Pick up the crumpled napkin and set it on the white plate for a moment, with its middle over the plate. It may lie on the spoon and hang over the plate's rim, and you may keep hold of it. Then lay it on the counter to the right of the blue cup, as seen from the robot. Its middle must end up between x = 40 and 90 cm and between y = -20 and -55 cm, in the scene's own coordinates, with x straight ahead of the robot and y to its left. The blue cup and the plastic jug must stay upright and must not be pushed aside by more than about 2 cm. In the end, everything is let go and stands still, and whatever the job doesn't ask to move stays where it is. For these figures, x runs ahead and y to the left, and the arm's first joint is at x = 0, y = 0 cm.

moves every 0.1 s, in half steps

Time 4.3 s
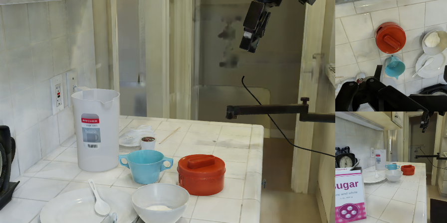C516 R546537500471595490467480408088e675478455

R480516523506490499500
R461534546513480498500
R430558583523466498500
R407576611529456497500
R390586627533448496500
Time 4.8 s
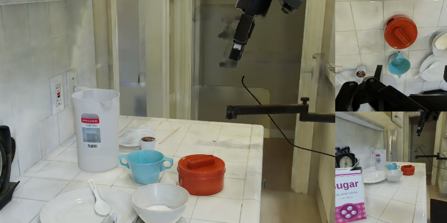C516 R540543508471596494479487403088e667475458

R382592635536446494500
R378590639538444495500
R377590641540442495500
R377586641540442495500
R377586641540442495500
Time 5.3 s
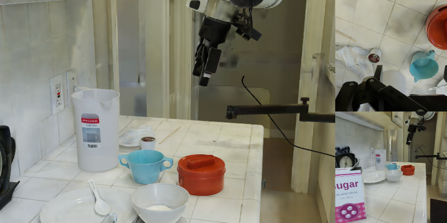C516 R519563533474596507516512402088e636473468

R376584638538444495500
R374586638535444496500
R379580631533446496500
R386576628533450498500
R401564612529456499500
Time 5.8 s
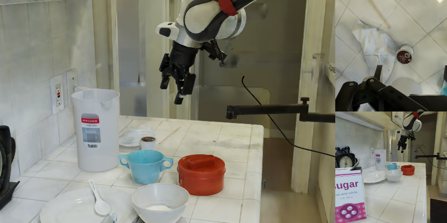C516 R500579555474595519548530417088e608482474

R412552596524462500500
R430536571518472501500
R443522555512478502500
R460506533508486503500
R472496521503490505500
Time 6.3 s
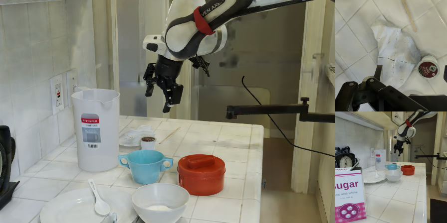C516 R491587566473593524560536429088e596490479

R479490513503494507500
R484490507501496506500
R489492506501498506500
R489494504
R493496505
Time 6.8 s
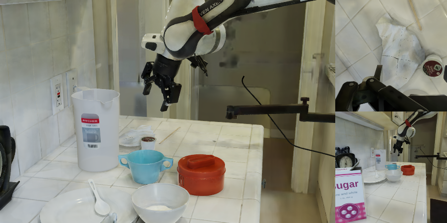C516 R490586567470592524560538430088e596491480

R495498503
hold
hold
hold
hold
R473522493500504502500
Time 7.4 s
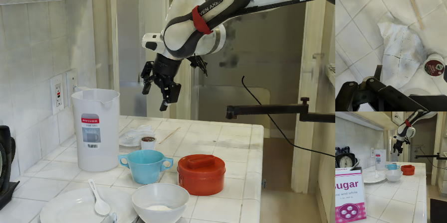C516 R489586567469592524560538430088e596491480

R446542486500508502500
R407574475494514497500
R375598470492516490500
R373616473486514477500
R383618483483510469500
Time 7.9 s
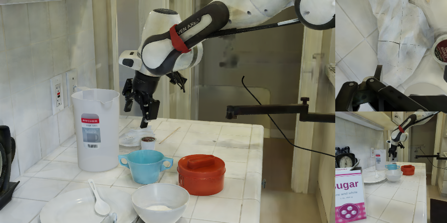C516 R474600561475595519559530425088e584505482

R417588499486508473500
R446578519490506478500
R470574529489506482500
R487562528490506486500
R492552525492506490500
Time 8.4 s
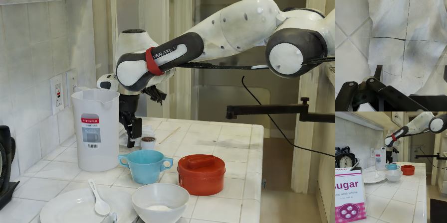C516 R466616562487598512561518423088e573527490

R494530513495506493500
R493510503499504496500
R495496495499504496460
R499492492499504496460
R503492492499506496460
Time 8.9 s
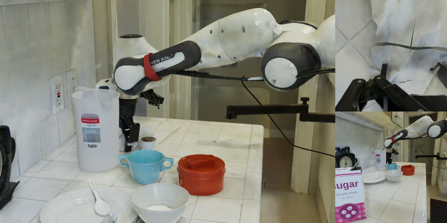C516 R464620564488599510561516423070e572534493

R505496495499506496460
R507500495499504494460
R511510498501504494460
R513520498501502494460
R513520498501502494467
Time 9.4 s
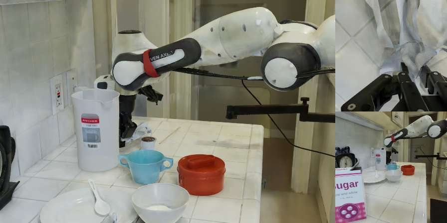C516 R464617563488599510560515422021e572535493

R513520498501502494478
R513516498501502494481
R511516498501502494481
R511516498501502494481
R511514498
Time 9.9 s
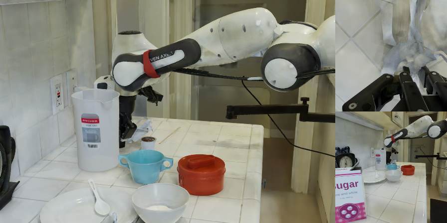C516 R464618563488599510560515421020e572535493

R511514498
R511514498
R511514498
R511514498
R511514498
R511514498
R511514498
R511514498
R510514500
R510514500
R510514500
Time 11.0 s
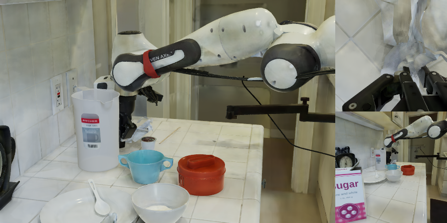C516 R464618563488599510560515421020e572535493

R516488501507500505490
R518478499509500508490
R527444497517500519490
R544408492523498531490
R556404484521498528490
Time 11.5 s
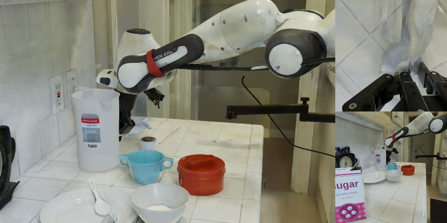C516 R460613567477596518556528422019e574527490

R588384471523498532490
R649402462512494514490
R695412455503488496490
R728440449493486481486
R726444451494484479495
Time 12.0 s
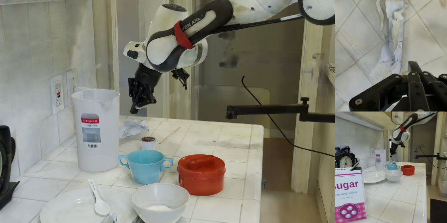C516 R478591567466591525555541427001e588499483

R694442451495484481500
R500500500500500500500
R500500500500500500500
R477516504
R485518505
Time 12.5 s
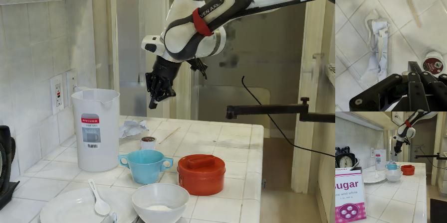C516 R489588566469592523558537427001e596491480

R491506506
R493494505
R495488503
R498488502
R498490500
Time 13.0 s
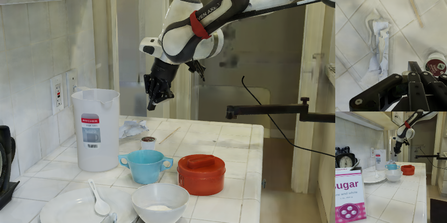C516 R488589567470592524558537427001e595493481

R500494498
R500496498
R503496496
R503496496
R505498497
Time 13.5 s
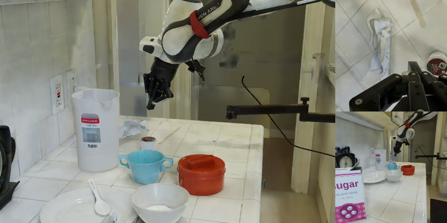C516 R487589567469592524557538427001e595492481

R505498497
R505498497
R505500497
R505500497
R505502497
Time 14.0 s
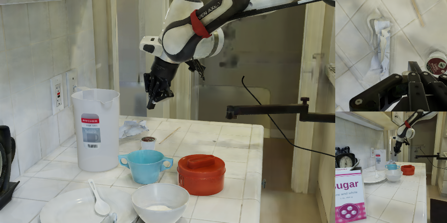C516 R488588567469592524557538427001e595492481

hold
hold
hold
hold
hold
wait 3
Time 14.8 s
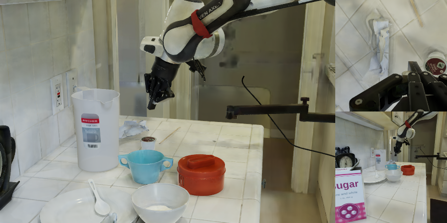C516 R488588567469592524557538427001e595492481

R478512520500500500540
R454522541498502502540
R430542565496504499540
R410562583492506497540
R408574583491506492540
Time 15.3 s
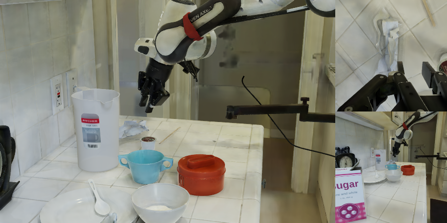C516 R482591573469592523556537426038e590499486

R409578577491506492540
R422566561491506492540
R433554545493504495536
R450534528494502497526
R465522516496500497516
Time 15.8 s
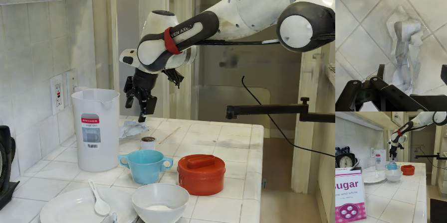C516 R473600582473594521555533423082e581515494

R477514506496500497506
R482510501
R486510498
R490512498
R490510500
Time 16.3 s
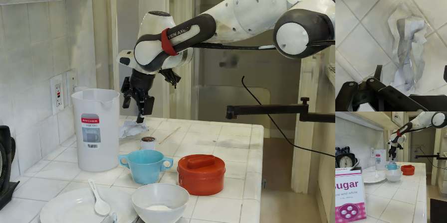C516 R471601582474595519555531423088e580519495

R491504503
R493500503
R498496502
R500496502
R502496500
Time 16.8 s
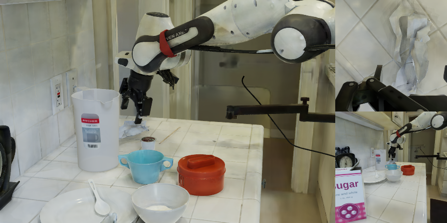C516 R470602583474595519555531422088e579521496

R504498501
hold
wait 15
R497522504498500498500
R495548507497500495500
R490574512493500493500
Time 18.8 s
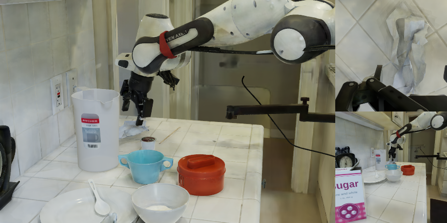C516 R471605582476595518556529422088e579523496

R482592519494500491500
R477586524495500493500
R473572526496500497500
R475546524
R478524519
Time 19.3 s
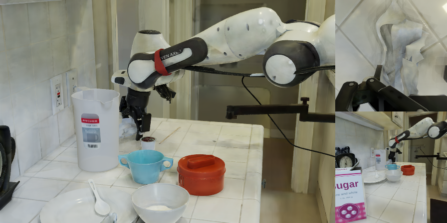C516 R470618584481597515557523422088e576535500

R483508515499502504460
R486502512497502504460
R488502508498502502460
R490506508498500502460
R490504510499500504460
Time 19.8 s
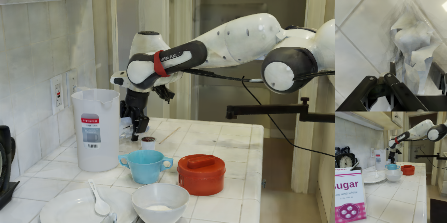C516 R470618584481597514557523421050e576539502

R490500508502500502460
R491498503502500500460
R494498501502500500460
R496498499502500500461
R498498500502500500462
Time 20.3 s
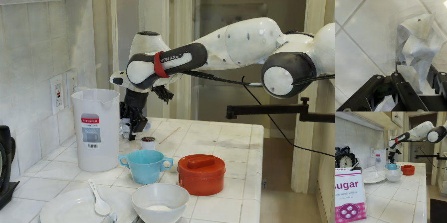C516 R468618585480597514556523421039e576542503

R500498500502500498462
R500498500502500498462
hold
hold
hold
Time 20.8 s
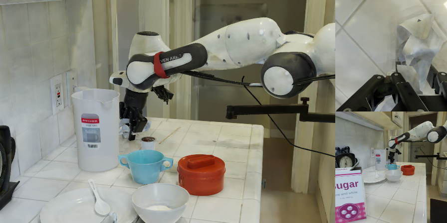C516 R468618585480597514556523421038e576542503

hold
hold
hold
hold
hold
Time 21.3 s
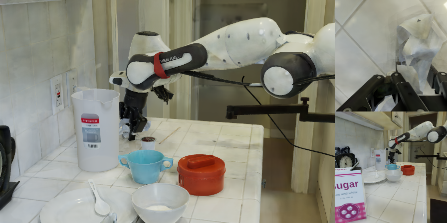C516 R468618585480597515556524421038e576541503

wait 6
R502498502
hold
hold
hold
hold
hold
R504482499503500505490
R506466499505500509490
R515436495509500516490
R525410486513498521490
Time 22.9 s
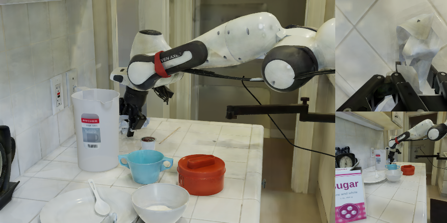C516 R467614588475594521554532422038e577535501

R552382473514496525490
R577368457516494525490
R626392429505492509490
R682450402490490486490
R717516386481488470490
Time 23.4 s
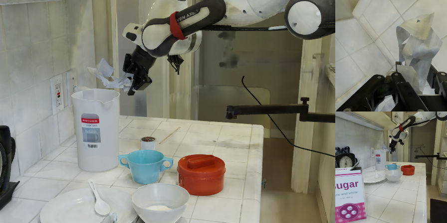C516 R471579588459585532549550429038e586507492

R726546386480486464490
R698542393483486469490
R657502404490486476490
R612476420493486484490
R583468434496488489490
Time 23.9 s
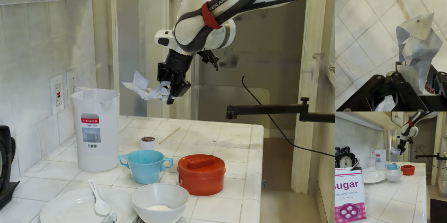C516 R500584576472593524559536427038e601489484

R553476451497488493490
R533488465499490496490
R519494475498492498490
R511496482498492498490
R509496485500492498490
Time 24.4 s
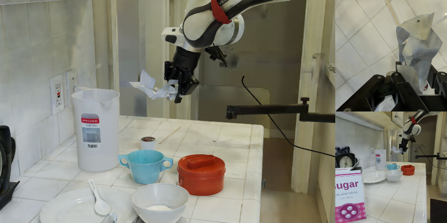C516 R505583573474594522560534428038e605486481

R506492487500492498490
R504492487500494498490
R504492491
R503496494
hold
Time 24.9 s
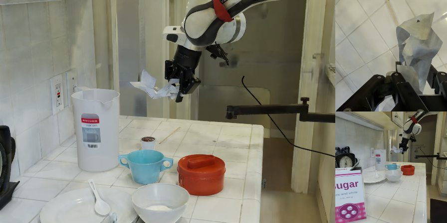C516 R506582571474594522563534430038e606485481

hold
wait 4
R500500476500496500490
R503498452500490498490
R506496408500480498490
R508492375502474498490
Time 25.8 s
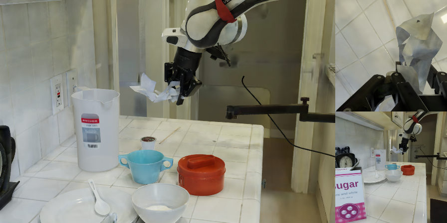C516 R506582564475595520568532434038e609483478

R507488345502468498490
R506486330504466499490
R497488325504466501490
R490492326504468503490
R480496330501472504490
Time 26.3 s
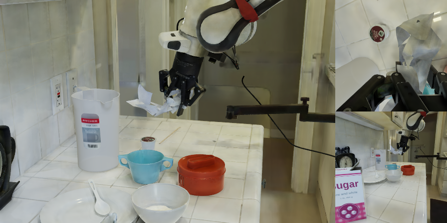C516 R504581531474595515582530452038e618477470

R470500336501474504490
R455504344501474504490
R442508349504474503490
R421514360505480505490
R406520367507484505490
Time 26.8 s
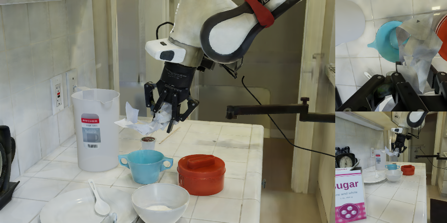C516 R496582499473596511591529469038e619476464

R383532382509486508490
R362540394509488508490
R347548404509490508490
R338552408509490506490
R333560409509490506490
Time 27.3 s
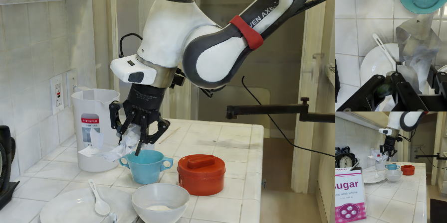C516 R477588477470594513593532482038e605482461

R331566411509490508490
R353586427506496491490
R374606443503500472490
R402612468500504464490
R416610483499506461490
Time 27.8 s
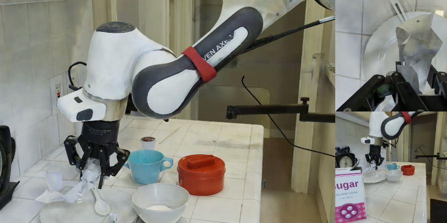C516 R460603464482597516597520488038e584498457

R433592490497506469490
R445576490494506477490
R455550488494504487490
R466530488493502493490
R474516487492502497490
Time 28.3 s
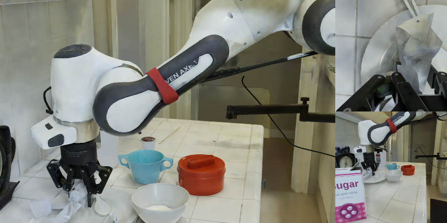C516 R455613465495598518599508486038e573513457

R480510486492502499490
R484510485492502501490
R488512486492502501490
R490514488494500501490
R493510495
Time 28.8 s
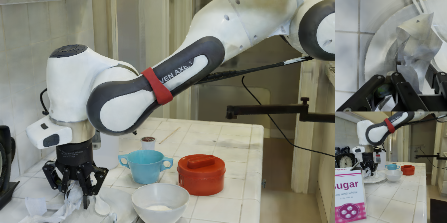C516 R452614463495599516599507485038e571516457

R496506497
hold
hold
hold
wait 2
R502506502507500497490
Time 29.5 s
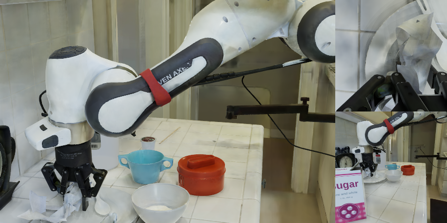C516 R452615463495599515599507485038e571517457

R502512502511500494490
R502510502511500494490
R497508504511500496490
R497504506511500498490
R497504508510500500490
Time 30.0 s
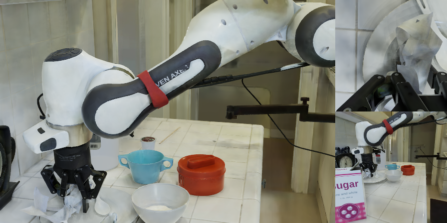C516 R452615462498599515599505485038e570518456

R499504508510500500490
R499504508510500500490
R499504506508502499490
R499504506506504499490
R501504504
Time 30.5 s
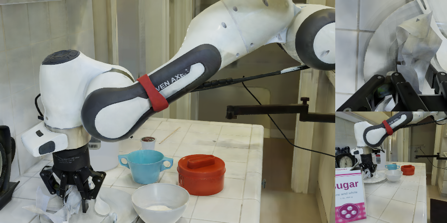C516 R452616463498598519599505486038e570519455

R501502504
R501502504
hold
hold
hold
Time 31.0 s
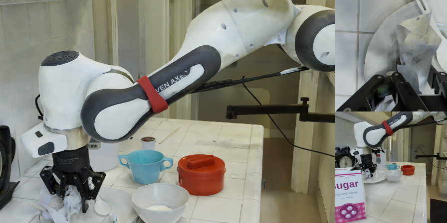C516 R452616463498598520599505485038e570520455

hold
hold
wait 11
R504476499498500512490
R508454499498500522490
R519414505495500542490
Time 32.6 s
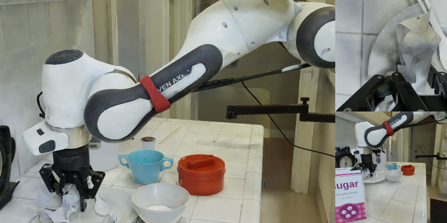C516 R450614464492598519598511485038e572516456

R537378509492502554490
R578362528491506549490
R620360546489508539490
R660390569490510521490
R678416586488510510490
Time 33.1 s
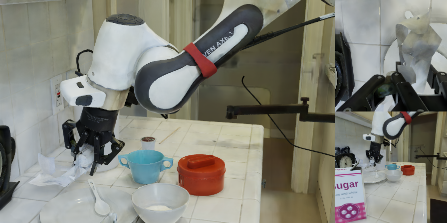C516 R455596471469594517592534481038e587495459

R680434593487512504490
R677440592487510502490
R664444596486508501490
R653446600485508503490
R634452613489514506490
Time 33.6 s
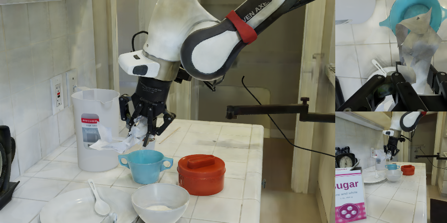C516 R486587495473595513590530469038e610480465

R620456625491518506490
R598466633492524509490
R581472640494528509490
R563478645494530509490
R549482649496530509490
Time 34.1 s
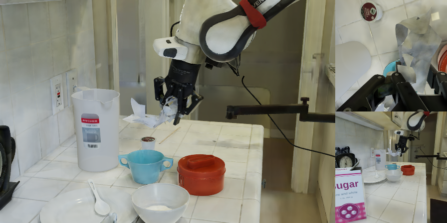C516 R502584522475596516584529454038e619477468

R540484653496530509490
R529484657496530511490
R516490663496530509490
R504496669496532509490
R469510665498530510490
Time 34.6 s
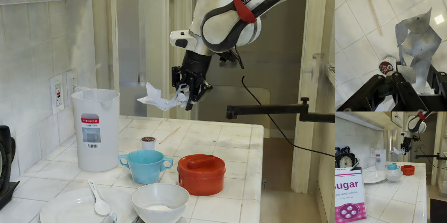C516 R512583553476595520570531436038e616478474

R437524659498526512490
R392540637498520512490
R361552619500514514490
R342566602500512514490
R334576588499512516490
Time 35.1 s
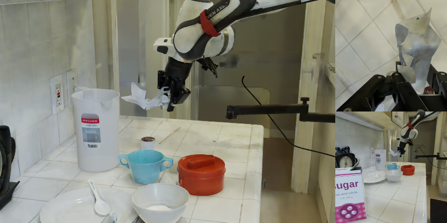C516 R497592578474594523557535426038e597494487

R351592571493510507490
R372606558487506496490
R399600545485504491490
R416590536487502492490
R432564527491502496490
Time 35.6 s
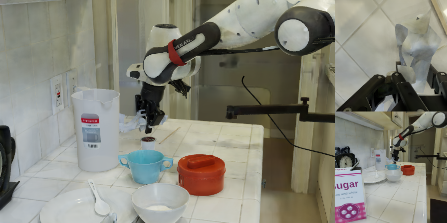C516 R481614585481597518557525422037e582519498

R444542520492500499490
R455514514
R466494510
R475492506497500506490
R480492500497502506490
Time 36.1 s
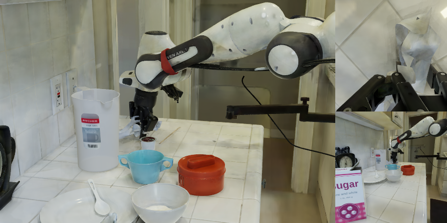C516 R477619588483597516558523422037e579531502

R482492499497502506490
R484492497
R486492498
R491492496
R494492497
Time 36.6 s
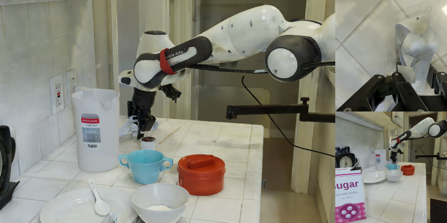C516 R475618588481597515557523421037e578533503

R498494498
hold
hold
hold
hold
R502498498500498500540
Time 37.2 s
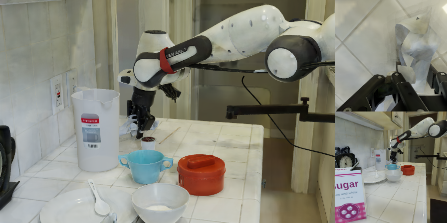C516 R475618588481597515556523421037e578533503

R502498498500498500540
R502498498500498500540
R502498498500498500540
R502498498500498500532
R502498498500498500522
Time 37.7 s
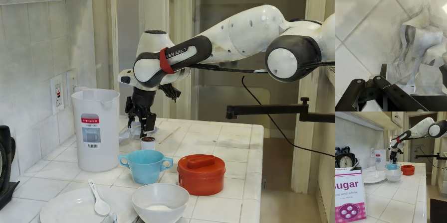C516 R475618588481597515556523421081e578533503

R502498498500498500513
hold
hold
hold
hold
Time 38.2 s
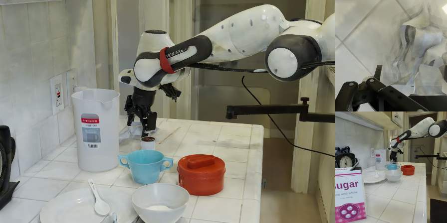C516 R475617587481597514557523421088e578533503

hold
hold
hold
hold
R502478498504500503500
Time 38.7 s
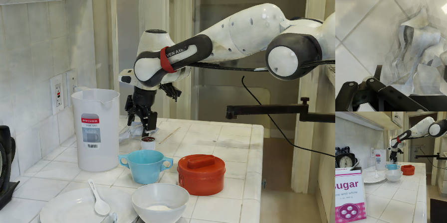C516 R475617587481597514557523421088e579531502

R507454495507500507500
R519414487510500512500
R531382475512500514500
R552374458510500512500
R572378448508502510500
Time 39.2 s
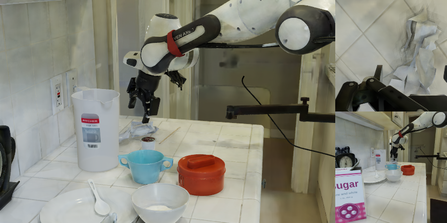C516 R476600587472594521555533423088e584516497

R583404446505502505500
R586426450506502503500
R574450462
R559466474
R539482487506500499500
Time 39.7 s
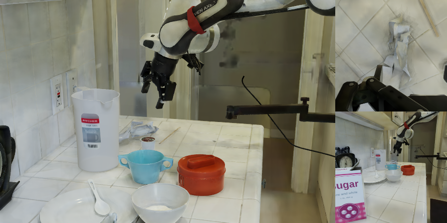C516 R487588579469593521553535423088e594497489

R523492498506500499500
R511496506506500499500
R504498513506500499500
R500494514506500499500
R497492516506500499500
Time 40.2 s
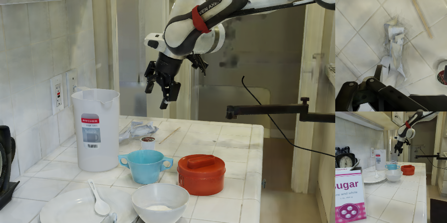C516 R490587577468592522553536423088e596495488

R498494514506500499500
R496496511
R497498508
R497500506
R497500506
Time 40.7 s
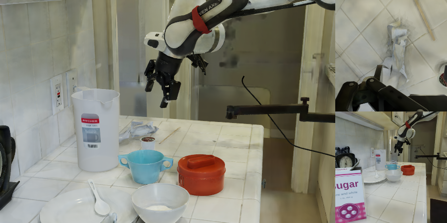C516 R490587578469592524554538425088e596494487

R497500504
R495500503
R495500503
R496502501
R498502502
R498504502
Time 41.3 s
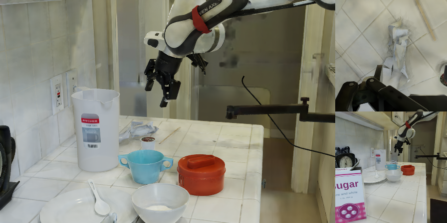C516 R490586578469592524553538424088e596495487

R498504502
R498504502
hold
hold
hold
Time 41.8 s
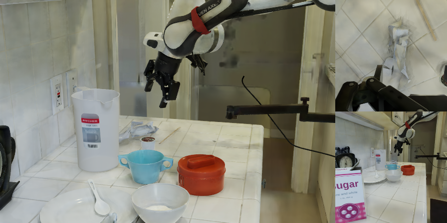C516 R489587579469592524553538424088e595495488

hold
hold
hold
hold
hold
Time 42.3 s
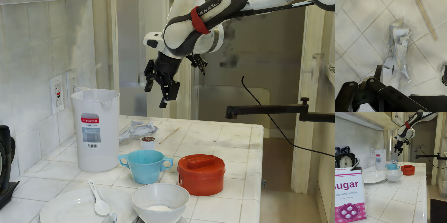C516 R489587579469592524553538424088e595495488

hold
hold
hold
hold
hold
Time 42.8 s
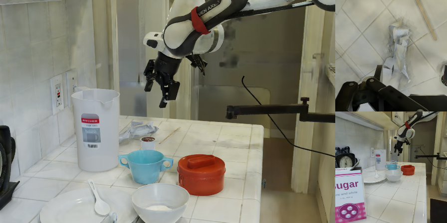C516 R489587579469592524553538424088e595495488

hold
hold
hold
hold
hold
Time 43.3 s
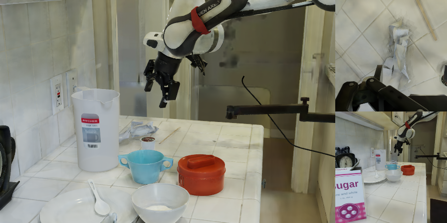C516 R489587579469592524553538424088e595495488

done
